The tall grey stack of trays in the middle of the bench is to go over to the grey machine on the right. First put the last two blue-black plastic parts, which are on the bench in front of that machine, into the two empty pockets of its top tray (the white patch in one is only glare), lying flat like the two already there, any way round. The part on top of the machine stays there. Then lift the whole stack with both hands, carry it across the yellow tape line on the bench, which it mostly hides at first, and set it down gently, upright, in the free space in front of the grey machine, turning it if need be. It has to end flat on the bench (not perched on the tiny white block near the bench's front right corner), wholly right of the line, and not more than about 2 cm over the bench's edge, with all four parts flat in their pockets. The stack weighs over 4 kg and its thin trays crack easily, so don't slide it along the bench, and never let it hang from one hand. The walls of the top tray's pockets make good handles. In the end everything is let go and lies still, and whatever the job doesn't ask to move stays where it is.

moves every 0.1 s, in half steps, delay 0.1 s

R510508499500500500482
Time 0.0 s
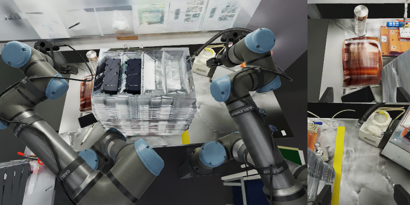C562 R574661388495588546600501508088 L394661377497588548600500507088

R522518496500500500482
R551544491498494498483
R572560486498488498500
R600584481494474495500
R612594480491462493500
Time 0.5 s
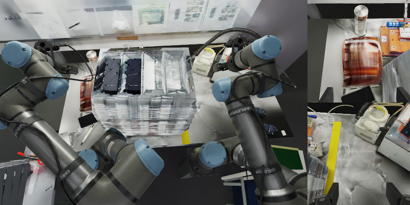C562 R584669387494589545599500513070 L394661377497588548600500507088

R623604477487448489500
R621602477485442489500
R621604477483434488500
R621602477481432486500
R623600477483430486500
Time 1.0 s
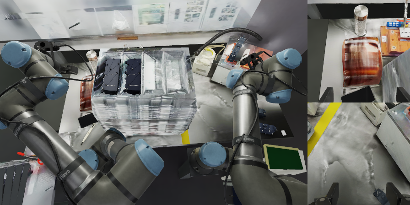C562 R611692381485594530584496554070 L394661377497588548600500507088

R621600477483432486500
R621604477485436489500
R616606478485442489500
R612614480489454491500
R604620481491462491500
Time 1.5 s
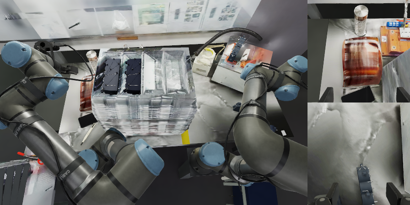C562 R638716376484598510547498588070 L394661377497588548600500507088

R582618485494478495500
R559612487496488498500
R531582495
R516558497
R504526500
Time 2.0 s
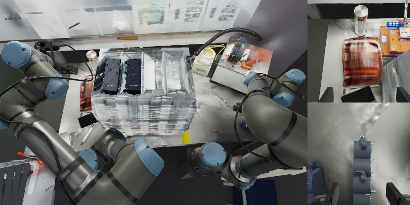C562 R653738373486599505534500594070 L394661377497588548600500507088

R502512498
hold
hold
R500514498
R500526498
R502544500
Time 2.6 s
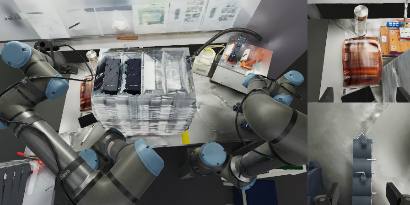C562 R653742373486599505534500594070 L394661377497588548600500507088

R502552500
R500550500
R500542498
R500526500
R500518500
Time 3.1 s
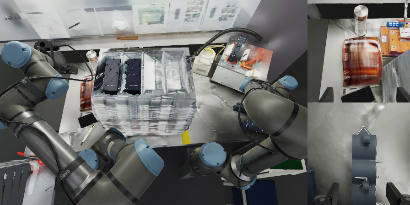C562 R653752373486599505534500594070 L394661377497588548600500507088

R500506500500502500460
R500504500500502500460
R500500500500502500460
R500500500500500500460
R500500500500500500463
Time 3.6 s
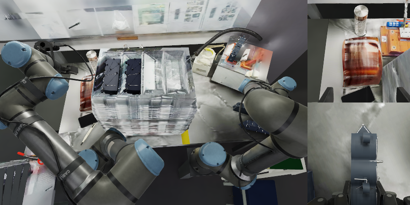C562 R653754373486599505535500594037 L394661377497588548600500507088

R500500500500500500465
R500500500500500500465
R498494500500500500465
R498486500
R489480507510500497490
R485480515519500494490
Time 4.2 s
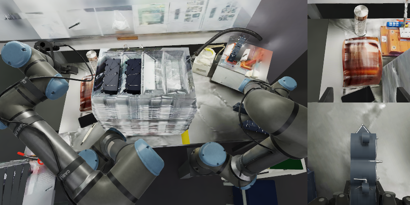C562 R653752373486599505535500594035 L394661377497588548600500507088

R470486523529500489490
R463492527533500487490
R453496532541500486490
R451496534544500484490
R449500534546500484490
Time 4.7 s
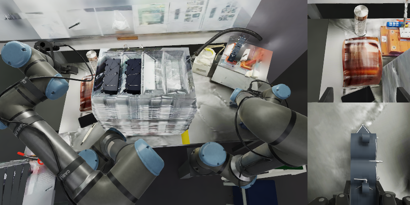C562 R646750379495595530534474590035 L394661377497588548600500507088

R449502534546500482490
R453508532544500484490
R455512530539500486490
R466516523531500489490
R470516519525500492490
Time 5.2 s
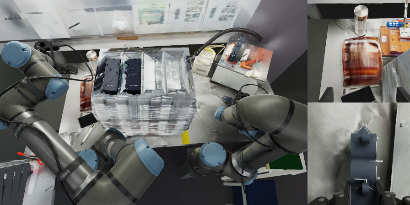C562 R635751386507580560528441575035 L394661377497588548600500507088

R485512511514500495490
R491508505506500499490
hold
hold
hold
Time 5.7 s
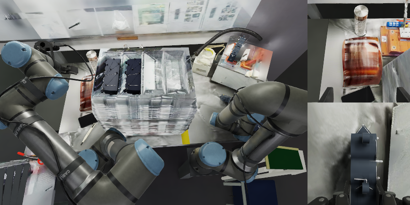C562 R632753388509574567527434570035 L394661377497588548600500507088

hold
R500502500500500500540
R500500500500500500540
R500500500500500500540
R500500500500500500540
R500500500500500498531
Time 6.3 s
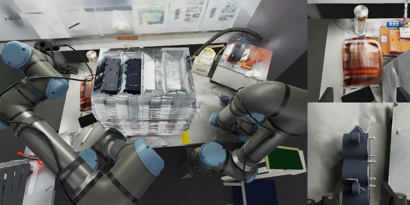C562 R632753388509574567527434570063 L394661377497588548600500507088

R500500500500500498518
R500500500500500500505
hold
hold
hold
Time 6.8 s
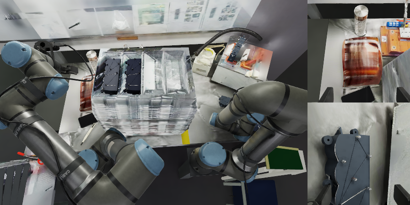C562 R632754388509574567527434570087 L394661377497588548600500507088

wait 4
R498506498498500500500
R498514496494500501500
R495520489488500505500
R495520486481500506500
R494512481475500510500
R494510481471500511500
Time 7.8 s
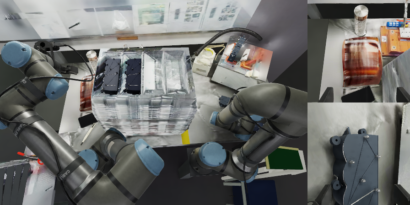C562 R631757386507580560529441575087 L394661377497588548600500507088

R496504482465500513500
R497500484461500514500
R503488490454500516500
R507484495454500518500
R510480501456500516500
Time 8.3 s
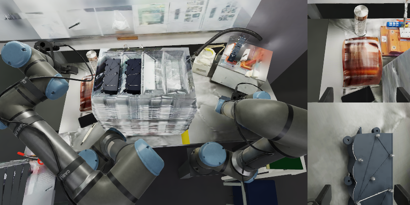C562 R631757382498593536534466588087 L394661377497588548600500507088

R510482503459498514500
R506488505467498511500
R504494504473498510500
R500500502486500505500
R502500502494500501500
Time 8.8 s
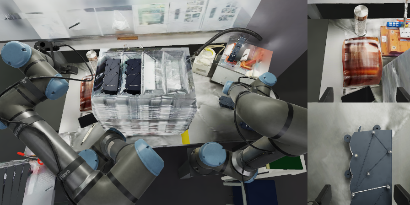C562 R632754383487599506535499594087 L394661377497588548600500507088

hold
hold
hold
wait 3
R501508506
R505514512
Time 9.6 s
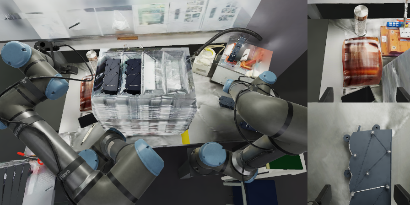C562 R633754383486599505535500594087 L394661377497588548600500507088

R507522515
R507524515
R505524509
R504520504
R502512502
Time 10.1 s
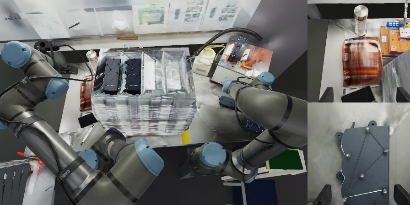C562 R634759385486599505535500594087 L394661377497588548600500507088

R500508500
R500502500500500502460
R500500500500500502460
R498500500500500502460
R500500502500500500460
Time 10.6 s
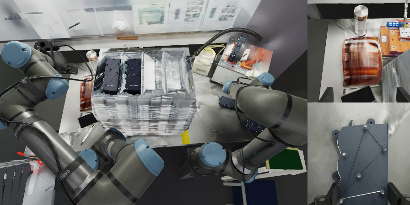C562 R634760385486599505535500594069 L394661377497588548600500507088

R500500502500500500460
R500500500500500500460
R500486500500500500460
R500474502
R496434502
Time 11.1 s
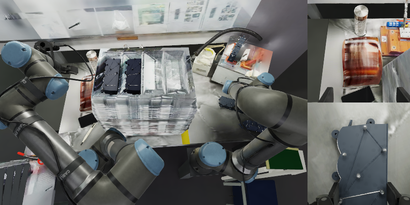C562 R634759385486599505535501594067 L394661377497588548600500507088

R494408501
R478372498500502498490
R464360495500506498490
R447352491502512500490
R439356488502518500490
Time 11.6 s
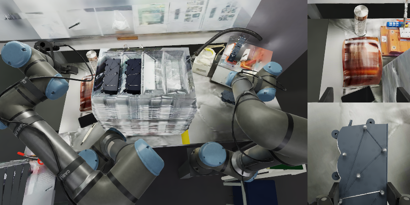C562 R629735384486599504537501593067 L394661377497588548600500507088

R431358488502526500490
R431358488500530500490
R431358486500536500490
R431360486500538500490
R429358486502542498490
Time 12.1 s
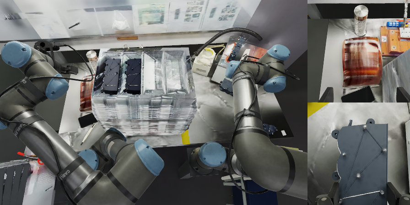C562 R614704381487599507557501582067 L394661377497588548600500507088

R429360486502544500490
R429360486500546500490
R429360486500546500490
R423364485500546498490
R417366484502548500490
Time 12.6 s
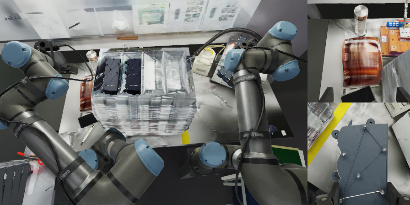C562 R600676378491599511579501561067 L394661377497588548600500507088

R405376485500546500490
R397382487502546500490
R383400487500542500490
R375412487502540500490
R363434488500534500490
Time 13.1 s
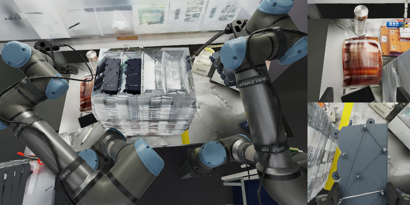C562 R575647374496599514597500525067 L394661377497588548600500507088

R354450489500532500490
R348474492500526500490
R346488494500522500490
R346500494500514500490
R346502494500510500490
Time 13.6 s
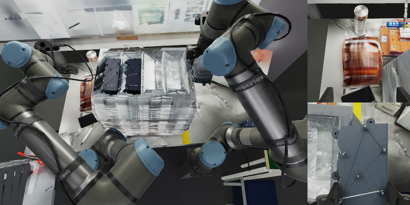C562 R545639373499599514600500505067 L394661377497588548600500507088

R346504494
R346504496
R362504496
R378502497
R416500498
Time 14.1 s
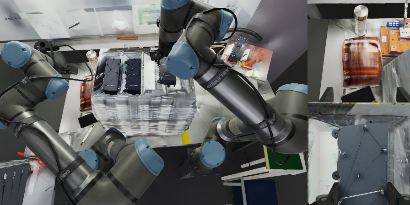C562 R508640371500599514600500501067 L394661377497588548600500507088

R442500499
R476500500
R490498499
hold
hold
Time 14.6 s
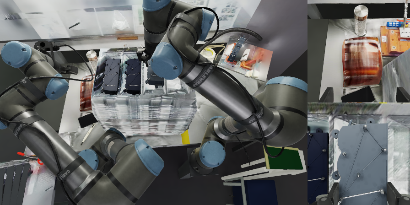C562 R498640371500599514600500501067 L394661377497588548600500507088

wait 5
R498508500
R494518501
R492530501
R492534501
R496536502
R498536500
R500530500
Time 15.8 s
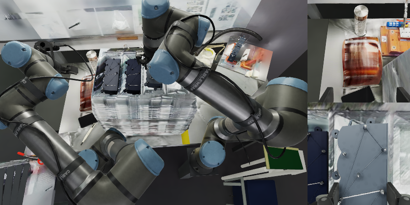C562 R497646372500599514600500501067 L394661377497588548600500507088

R500526500
R500516500
R500512500
R500504500
hold
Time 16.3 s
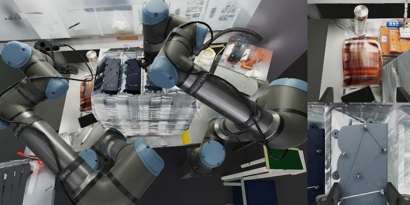C562 R497651372500599514600500501067 L394661377497588548600500507088

hold
hold
R500502498500500500514
R500500498
R502488500
R502474500
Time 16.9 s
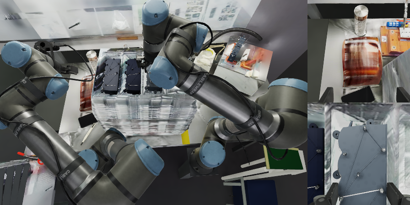C562 R497651372500599514600500501071 L394661377497588548600500507088

R524460500500500500489
R546458498500500500489
R595466499500500500490
R623476495
R649490495
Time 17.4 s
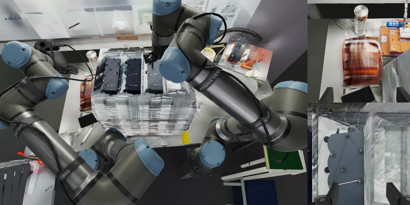C562 R505643372500599515600500501070 L394661377497588548600500507088

R651494494
R655496494
R655496494
R655500494500496500500
R655504492500492500500
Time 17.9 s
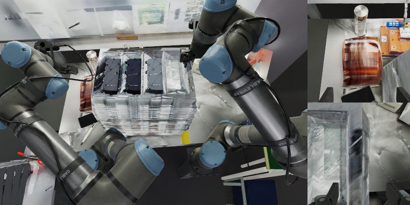C562 R543641370500599515600500501070 L394661377497588548600500507088

R652518488500484500500
R650528485500478500500
R646546483500470500500
R642554481500464500500
R635572476500458500500
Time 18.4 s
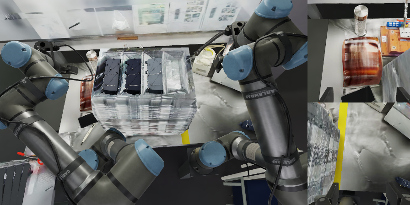C562 R577647368498599515599500517070 L394661377497588548600500507088

R629578474500456500500
R621592471500452500500
R617596470498450500500
R609606468498448502500
R607608468498448502500
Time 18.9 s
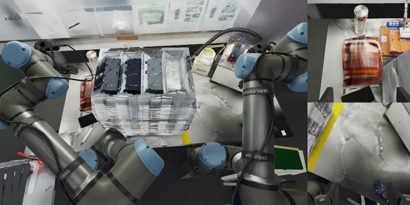C562 R606666361493599513586500551070 L394661377497588548600500507088

R603612467500448502500
R603612467500448500500
R603612467500450500500
R603612467500450500500
R603612467500454500500
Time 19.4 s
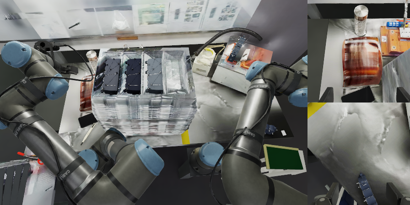C562 R630691354488599508558500581070 L394661377497588548600500507088

R602612465500458500500
R602614465500464500500
R599618467500468500500
R591624470500476502500
R581630473498480502500
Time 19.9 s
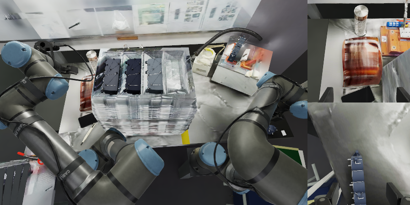C562 R653717346486599505531500595070 L394661377497588548600500507088

R560624479498490502500
R543614486
R521580492
R509556495
R500526498
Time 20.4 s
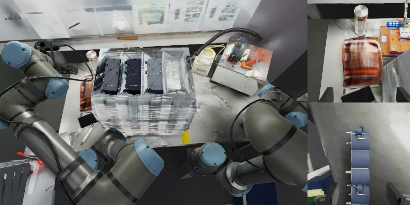C562 R664740343485599503525500597070 L394661377497588548600500507088

R498514498
R498502500
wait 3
R500512500
R500524498
R500540498
R500546498
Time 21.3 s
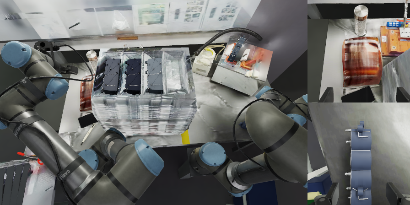C562 R664745343485599503525500597070 L394661377497588548600500507088

R500544498
R500538498
R500526498
R498518500
R498506500500498500460
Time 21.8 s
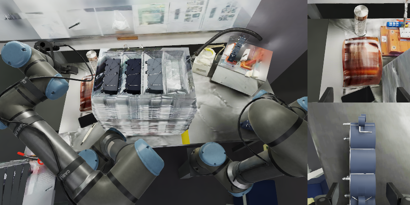C562 R664753343485599503525501597070 L394661377497588548600500507088

R498504500500500500460
R500502500500500500460
R500502500500500500460
R500500500500500500463
R500500498500500500465
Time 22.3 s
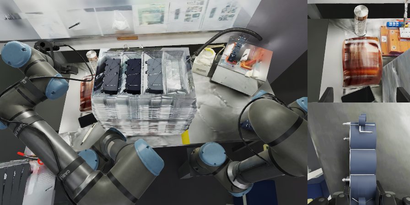C562 R664754343485599503525500597035 L394661377497588548600500507088

R500500498500500500465
R500496500500500500465
R500492500
R500488504490500501490
R499486508484500505490
R499488516471500507490
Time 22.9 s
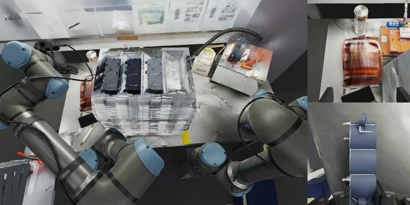C562 R664752343485599500525504597035 L394661377497588548600500507088

R498494518465500509490
R498498522457500510490
R498500522455500512490
R498502524453500512490
R498502524453500512490
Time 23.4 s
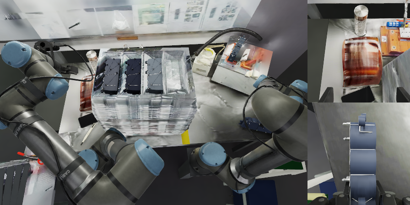C562 R663751347477593471524534591035 L394661377497588548600500507088

R496506522457500512490
R498510520459500510490
R499512516467500509490
R499510514473500506490
R499508508486500505490
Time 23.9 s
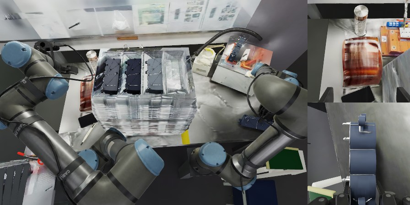C562 R663752351470577444520563575035 L394661377497588548600500507088

R500506504492500501490
R500504500498500500540
R500502500500500500540
R500502500500500500540
R500502500500500500540
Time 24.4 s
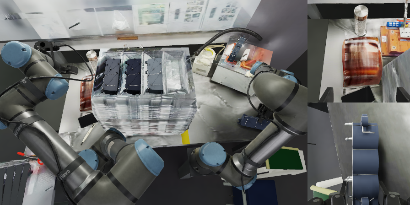C562 R663753352469574440519567572050 L394661377497588548600500507088

R500502500500500500531
R500504500500500500518
R500504500500500502505
R500504500
R500508502502500500500
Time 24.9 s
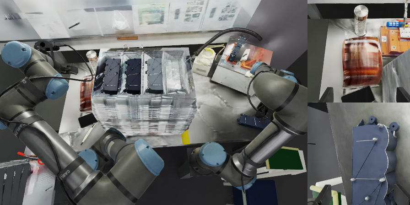C562 R663753352469574440519567572087 L394661377497588548600500507088

R501512506506500499500
R501518510514500495500
R503516514518500496500
R505514516527500492500
R505510516531500493500
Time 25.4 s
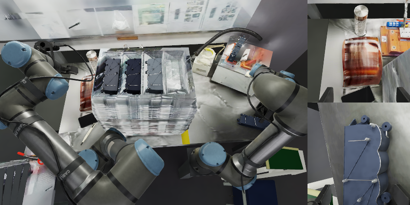C562 R663757354471579447520560578087 L394661377497588548600500507088

R501504514539500491500
R499500512541500490500
R495492508545500488500
R492486501547500488500
R490482495547500488500
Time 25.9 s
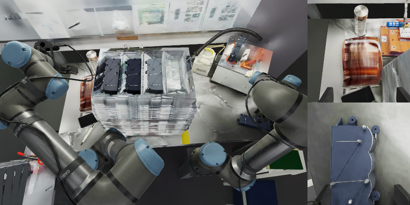C562 R663757357478594474524531592087 L394661377497588548600500507088

R491484491545500490500
R493490489535500491500
R495496489527500492500
R497500494514500495500
R498500496506500499500
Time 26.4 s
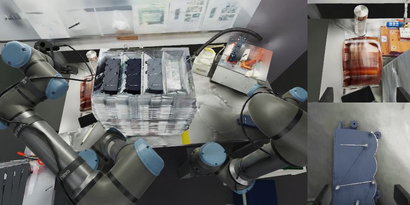C562 R662754355485599501525503597087 L394661377497588548600500507088

hold
hold
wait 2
R501506494
R499512488500502500500
R499520484
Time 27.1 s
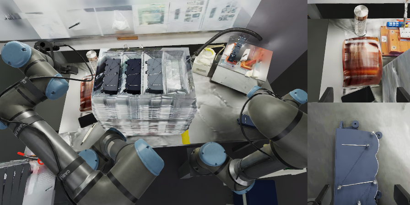C562 R661755354486599504525500597087 L394661377497588548600500507088

R497524486500504500500
R499524492
R498520496
R498514498
R498510498
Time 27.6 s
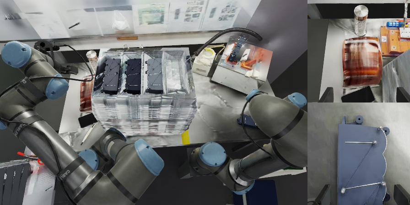C562 R661759352486599504527500596087 L394661377497588548600500507088

R498506498500500500460
R498504498500500500460
R498502498500500500460
R498500500500500502460
R498500500500500502460
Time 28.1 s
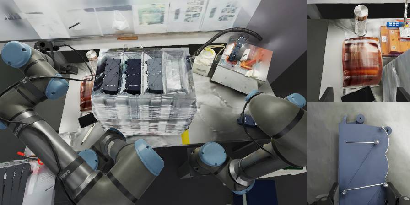C562 R661760352486599504527500596067 L394661377497588548600500507088

R498500500500500500460
R500502500500500500460
hold
hold
hold
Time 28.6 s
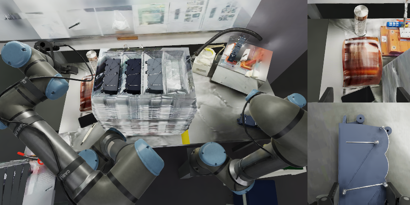C562 R661760352486599504527500596067 L394661377497588548600500507088

hold
R500486500
R500472500
R494434501
R490406503
R467372509500504498490
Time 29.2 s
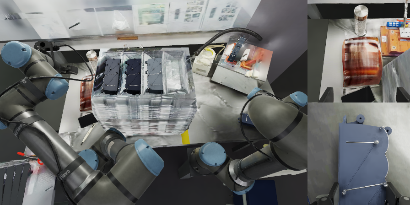C562 R660753352485599504527500596067 L394661377497588548600500507088

R449362513500508498490
R424360519500518498490
R416368522500524500490
R407372524502532500490
R405372524502536500490
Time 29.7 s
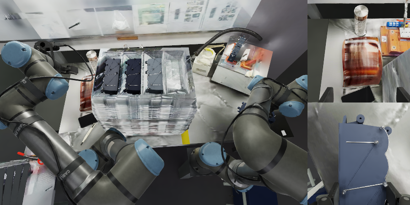C562 R648726355486599505536501593067 L394661377497588548600500507088

R405372524502542498490
R405372524500546500490
R405374524500550500490
R406374522500554500490
R405374524500556498490
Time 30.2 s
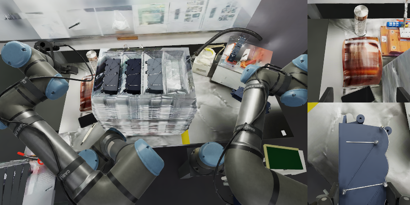C562 R625695361489599510568501574067 L394661377497588548600500507088

R406372522500556498490
R403374523500554500490
R404376521502552500490
R398380521500550500490
R394384520500548500490
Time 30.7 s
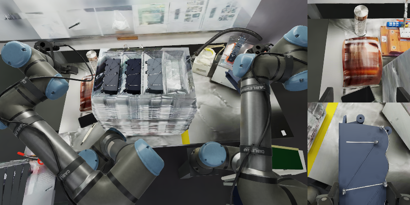C562 R603667366494599513592500539067 L394661377497588548600500507088

R382396519500544500490
R378406519502542500490
R366422518500534498490
R360430515500528500490
R350452513500518500490
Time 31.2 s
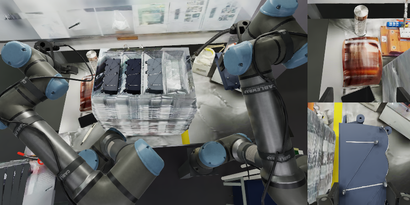C562 R575645370499599514600500507067 L394661377497588548600500507088

R346464510502512500490
R345486508
R343496508
R359506505
R373504505
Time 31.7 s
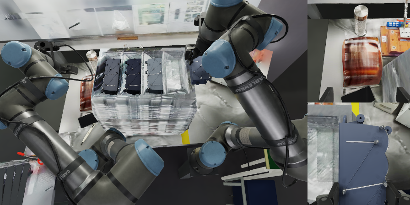C562 R540639372500599515600500500067 L394661377497588548600500507088

R413504502
R440502503
R476500502
R490500501
hold
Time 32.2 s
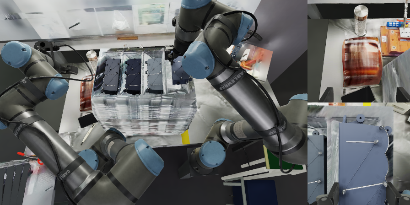C562 R524640373500599515600500500067 L394661377497588548600500507088

hold
R496508498
R491516493
R485526489
R483530488
R489534491
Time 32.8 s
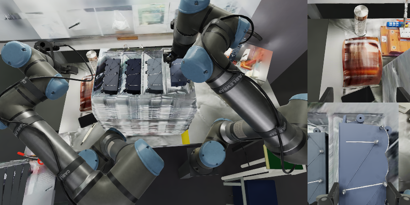C562 R523643372500599515600500500067 L394661377497588548600500507088

R494534495
R500530498
R500524500
R500516500
R500510500
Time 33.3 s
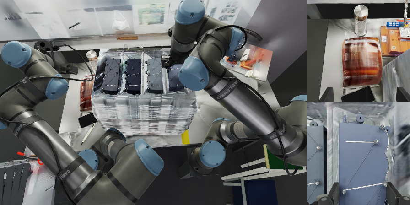C562 R521650371500599515600500500067 L394661377497588548600500507088

hold
hold
hold
hold
R500500500500500500514 L500476500500500500460
L500452500500500500460
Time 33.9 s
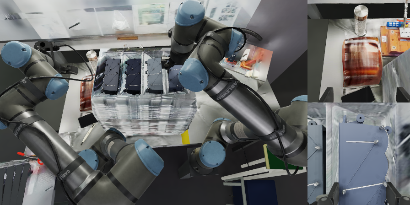C562 R521651371500599515600500500067 L394661376497588548600500507087

R500488500 L510406499500500500460
R500476500 L520380498498500500460
R512460501508500501490 L575400489492504499477
R526454502514500501490 L622446481486506501484
R556464505520500500491 L669498473480508500500
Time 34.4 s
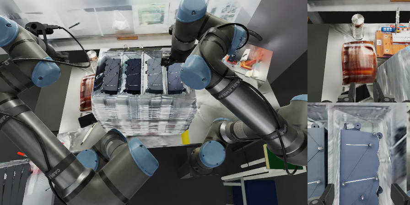C562 R523646371500599517600500500076 L401641375498589545600500506028

R576478507522500500500 L677512472478508500500
R570494504516500499460 L641520479484506499500
R550498505510500501460 L598512485492504499500
R522500502502500500460 L541506494
R510502501500500500474 L518504498
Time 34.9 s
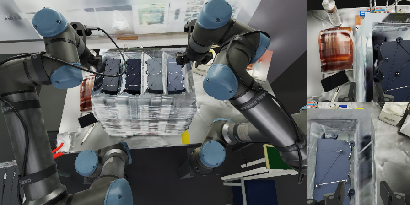C562 R535643372500596529600500500046 L432643370500594535600500501028

R500500500500500500490
hold
hold
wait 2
R500510498 L500510502
R500520496 L500518500
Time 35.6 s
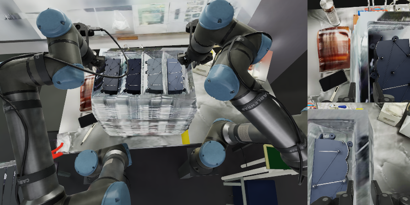C562 R536643372500596529600500500028 L433643370500594535600500501028

R500532496 L500530500
R500536498 L500532498
R500534500 L500532500
R500530500 L500526500
R500520500500500500486 L500518500500500500486
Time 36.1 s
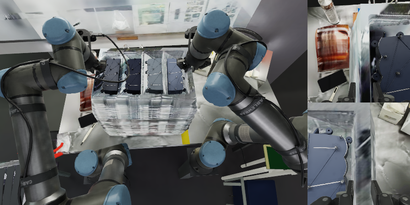C562 R536650371500596529600500500028 L433650371500594534600500501028

R500516500500500500486 L500512498500500500486
R500514500500500500487 L500512498500500500487
R500518500 L500516498
R500520498 L500520500
R500520498 L500518500
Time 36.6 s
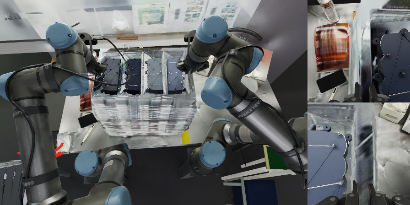C562 R536653371500596529600500500014 L433654370500594534600500501014

R500516500 L500512500
R500510500 L500508498
R500504500500500500486 L500502498500500500486
R500502500500500500486 L500500498500500500486
R500500500500500500486 L502498500500500500487
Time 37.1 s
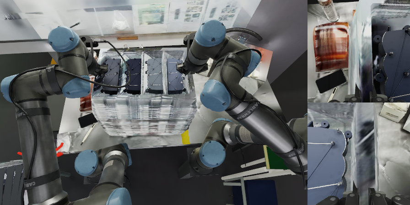C562 R536656371499596529600500500013 L433656370500594534600500501012

R502500500500500500489 L500498500500500502488
R502500500500500500488 L500498500500500502488
R502500500500500500488 L500498500500500500488
hold
hold
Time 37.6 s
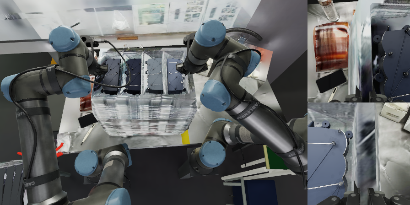C562 R536656371499596529600501500012 L433656370500594534600500501012

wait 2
R502496500 L500494500
R500492500 L502490500
R500482500 L504480500
R496472502 L504470500
R506466501 L514464499
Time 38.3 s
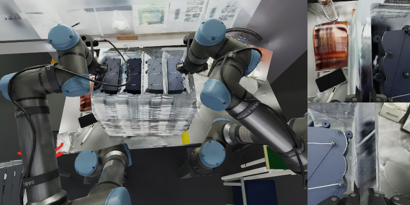C562 R536655371500596529600500500012 L433655370500594533600500501012

R514466499 L522464498
R526474498 L532474499
R528480499 L534482497
R530488497 L536490497
R530488497 L534488497
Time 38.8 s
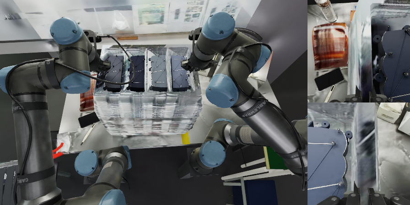C562 R541650371500596529600500500012 L438650370500594533600500501012

R520490498 L524490500
R522494498 L524492498
R524496498 L526494498
R532496497 L534494497
R532496497 L532494499
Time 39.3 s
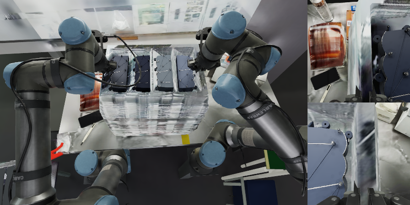C562 R547649370500596529600500500012 L444650369500594533600500501012

R532496497 L532492499
R532496497 L534494497
R518496500 L522492500
R518496500 L524494498
R520498498 L526492498
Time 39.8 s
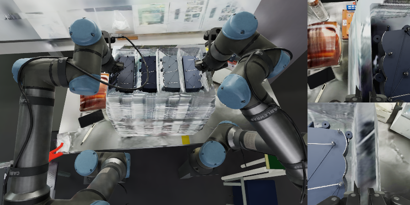C562 R553649369500596529600500500012 L451650368500594533600500501012

R530498497 L536494497
R530498497500498500490 L536494497
R530496499 L536494497504498500490
R530496499 L534492497
R526496498 L528492499
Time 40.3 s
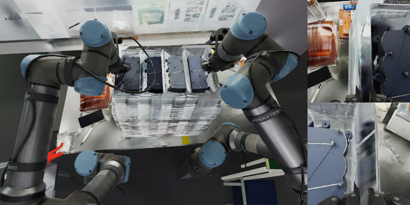C562 R560649369501596529600499501012 L458650367499594533600501502012

R526496498 L528492499
R528496499 L530494499
R532496499 L534492497
R530498499 L534494497
R530496499 L534492497
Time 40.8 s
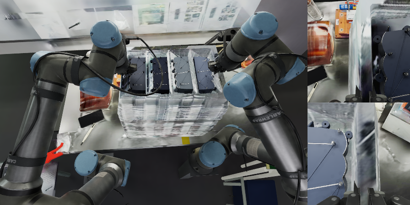C562 R567649368500596528600499501012 L464650366499594534600501502012

R530496499502498502490 L534494497
R526496500 L530492499
R526496498 L528494497
R526496498 L530492497
R532496499 L535494495502498498490
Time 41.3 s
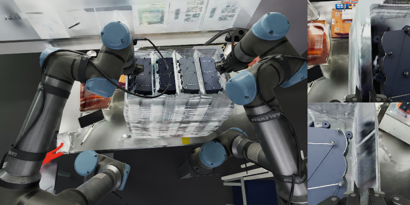C562 R574649367500596529600500502012 L471650365499594534600501502012

R532496501 L534494497
R532498499 L534494497
R530498499 L534492497
R524498500500498500490 L528492497
R524496500 L528494497
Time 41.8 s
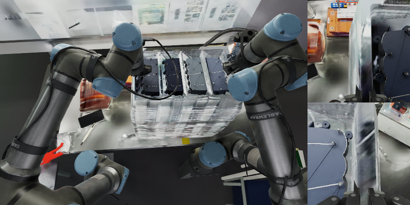C562 R581649367499596529600500502012 L479650364499594533600500503012

R526496500 L530494497
R532494499 L536494497
R530494501 L534492497502498500490
R530494501 L534492497
R530494501502498502490 L535492495
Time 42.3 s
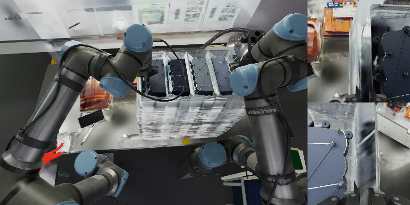C562 R588650366500596528600500503012 L485650363498594534600501503012

R526494500 L529494495
R526494502 L529494495
R526494500 L528494497
R532494501 L535494495
R530494501504498500490 L535494495502498498490
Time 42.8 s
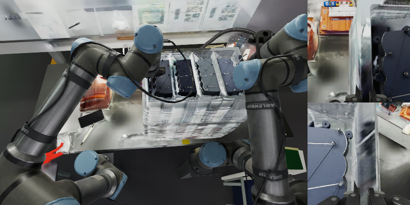C562 R594650366499596528600500503012 L491650362498594534600501504012

R532494501 L535494495
R530494501 L535494495
R526496500 L528494497
R526494500 L528494497
R528494501 L530494497
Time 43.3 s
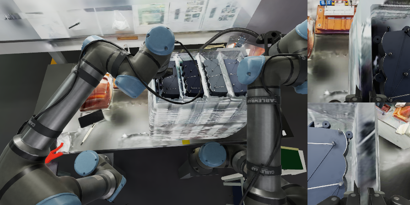C562 R601650365499596529600500504012 L499650361498594534600500505012

R532494501 L535494495
R532494501502498500490 L535494495
R532492501 L533494495502498500490
R532492501 L535494495
R526492500 L528494497
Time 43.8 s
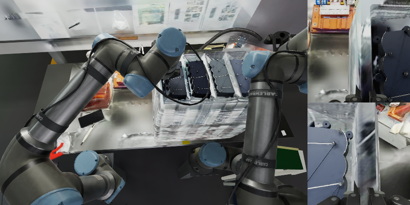C562 R609650365498596528600500505012 L506650360498594534600501505012

R526494500 L528494497
R526494500 L529494495
R532494501 L535494495
R532494501 L535494495
R532494501502498500490 L535494495
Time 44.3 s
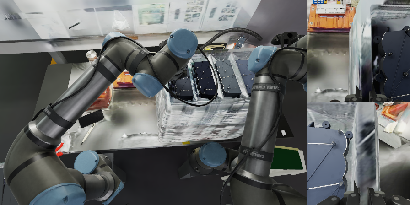C562 R615650364498596528600500505012 L513650359497594534600501506012

R532494501 L535494495
R526492500 L529494495500498498490
R526492500 L528494497
R528492501 L530494497
R534494501 L534494497
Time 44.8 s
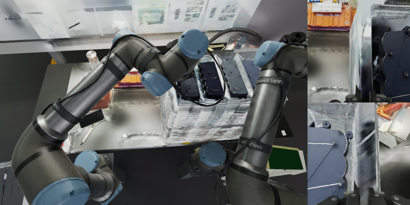C562 R621650364498596528600501506012 L519650358497594533600501507012

R532494501 L534494497
R532494501 L535494495
R532494501 L535494495
R526494502 L528494497
R526494502 L528494499
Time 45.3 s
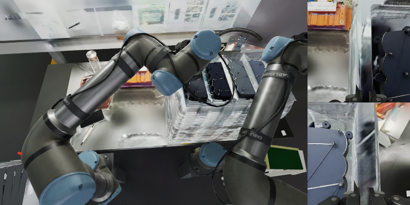C562 R629650363498596528600501506012 L526650357497594533600501507012

R528494503 L530494499
R534492501 L534494497
R532494501 L534494497
R532494501 L534494497
R532494501 L534494499
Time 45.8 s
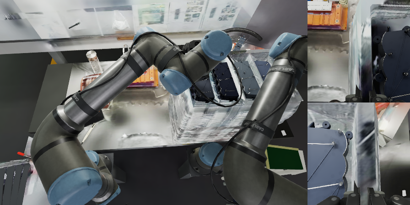C562 R636650363498596528600501506012 L534650356497594533600501507012

R526492502 L528494499
R526494502 L528494499
R528494503 L530494499
R534494503 L536494499
R534494503 L536494501
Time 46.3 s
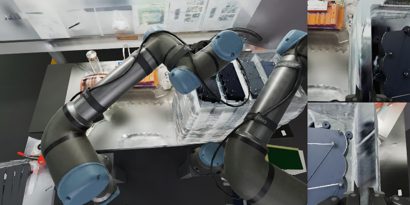C562 R643650363498596528600501506012 L540650356497594533600501507012

R532494503 L534494501
R534494503 L534494499
R528494503 L528494499
R528494503 L528494499
R528494505 L530494501
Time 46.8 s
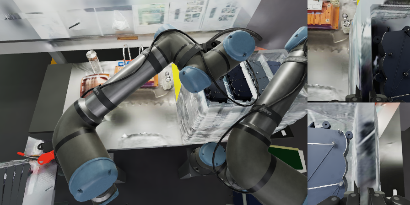C562 R650650363497596528600501506012 L548650356497594533600501507012

R534494505 L534494501
R534494505 L534494501
R534494505 L534494501
R534494503 L534494501
R524494502 L524494500
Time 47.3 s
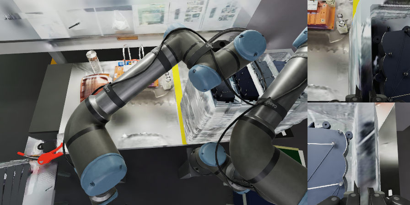C562 R657651363497596528600501506012 L555651357497594533600501507012

R524494504 L524494502
R524496504 L524496502
R530496505 L530496501
R526496504 L526496500
R522496504 L524494500
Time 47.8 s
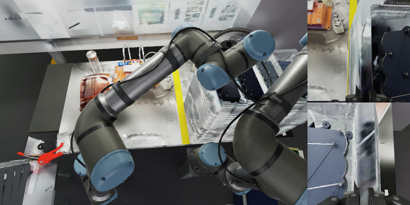C562 R663651364497596528600501506012 L561651357497594533600501507012

R520496504 L522496500
R516494503 L516494499
R512496503 L512498501
R512498503 L512498501
R514500503 L514500501
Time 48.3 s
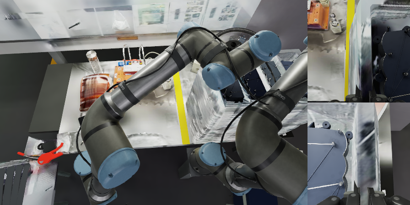C562 R666652364497596528600501506012 L564652357497594533600501507012

R512500503 L514500501
R510500503 L510500499
R508500503 L510498499
R508502503 L510498499
R506498503 L510496501
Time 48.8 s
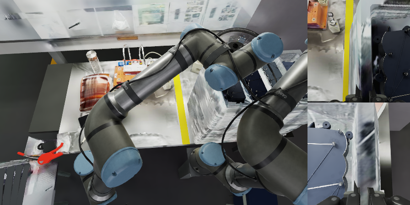C562 R669653364498596529600501506012 L566653357497594533600501507012

R504500502 L506498501
R502500502 L504498500
R502502502 L504498498
R502504502 L502496498
L502496498
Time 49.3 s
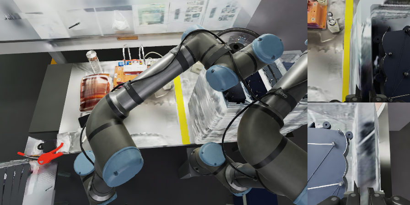C562 R670654364498596529600501506012 L567654357497594533600501507012

R502502502
R500502502 L502496498
L500494498
R500500502 L500496498
R500498502 L500496498
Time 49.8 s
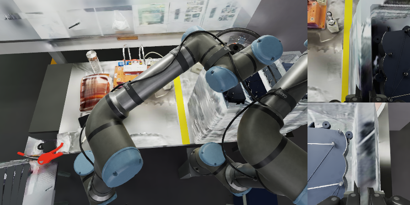C562 R670655364498596529600501506012 L568655357497594533600501507012

R500500502 L502498498
L502498500
R498500500 L500500500
R498502500 L500500500
L500502500
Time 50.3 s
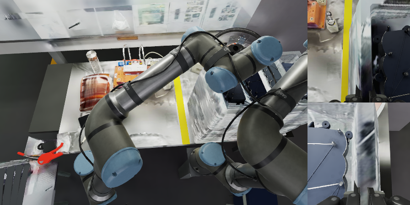C562 R670656364498596529600501506012 L568656357497594534600501507012

hold
hold
hold
hold
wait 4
R498500500500498500514 L500500500502500500514
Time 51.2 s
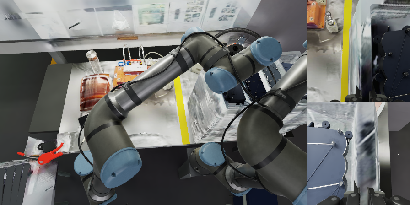C562 R670656364498596529600500506012 L568656357498594534600500507012

R498500500500498500507 L500500500502500500507
R498496500500498500507 L500492500502500500507
R500492500 L500486496
R500476500 L500460496
R500464502 L500444498
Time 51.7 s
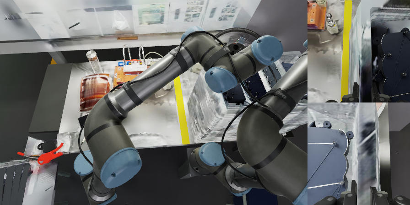C562 R670655364498596529600500507018 L568654358498594535600500507019

R500444502 L492426499500500500525
R500434502 L484428499500500500525
R514424501500500500525 L448434495500500500523
R526424502500500500525 L418442495498500500509
R536434503500500500525 L398454493
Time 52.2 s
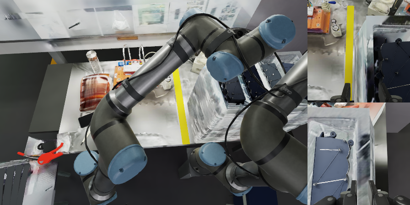C562 R671641364498596529600500507026 L562639357498594535600500507044

R536446503500500500511 L404458491
R528466503 L432474494
R520476502 L454482496
R508492501 L482492498
R504496500 L490496497
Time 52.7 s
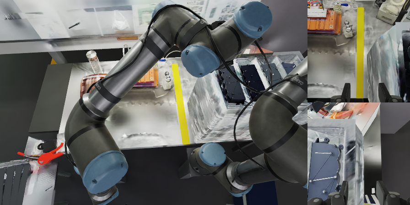C562 R677631365498596529600500507044 L546632356498594534600500507044

hold
hold
hold
hold
hold
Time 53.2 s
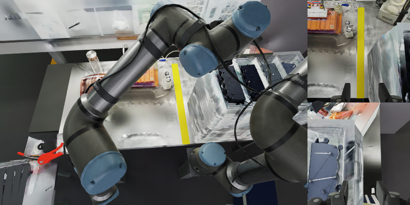C562 R677631365498596529600500507044 L545631356498594534600500507044

hold
hold
hold
hold
hold
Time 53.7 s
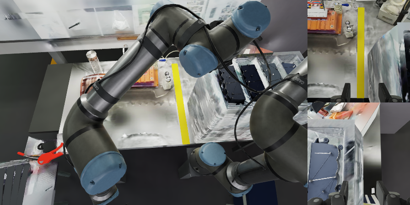C562 R677631365498596529600500507044 L545631356498594534600500507044

hold
hold
hold
hold
hold
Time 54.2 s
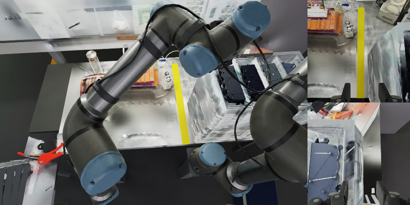C562 R677631365498596529600500507044 L545631356498594534600500507044

done
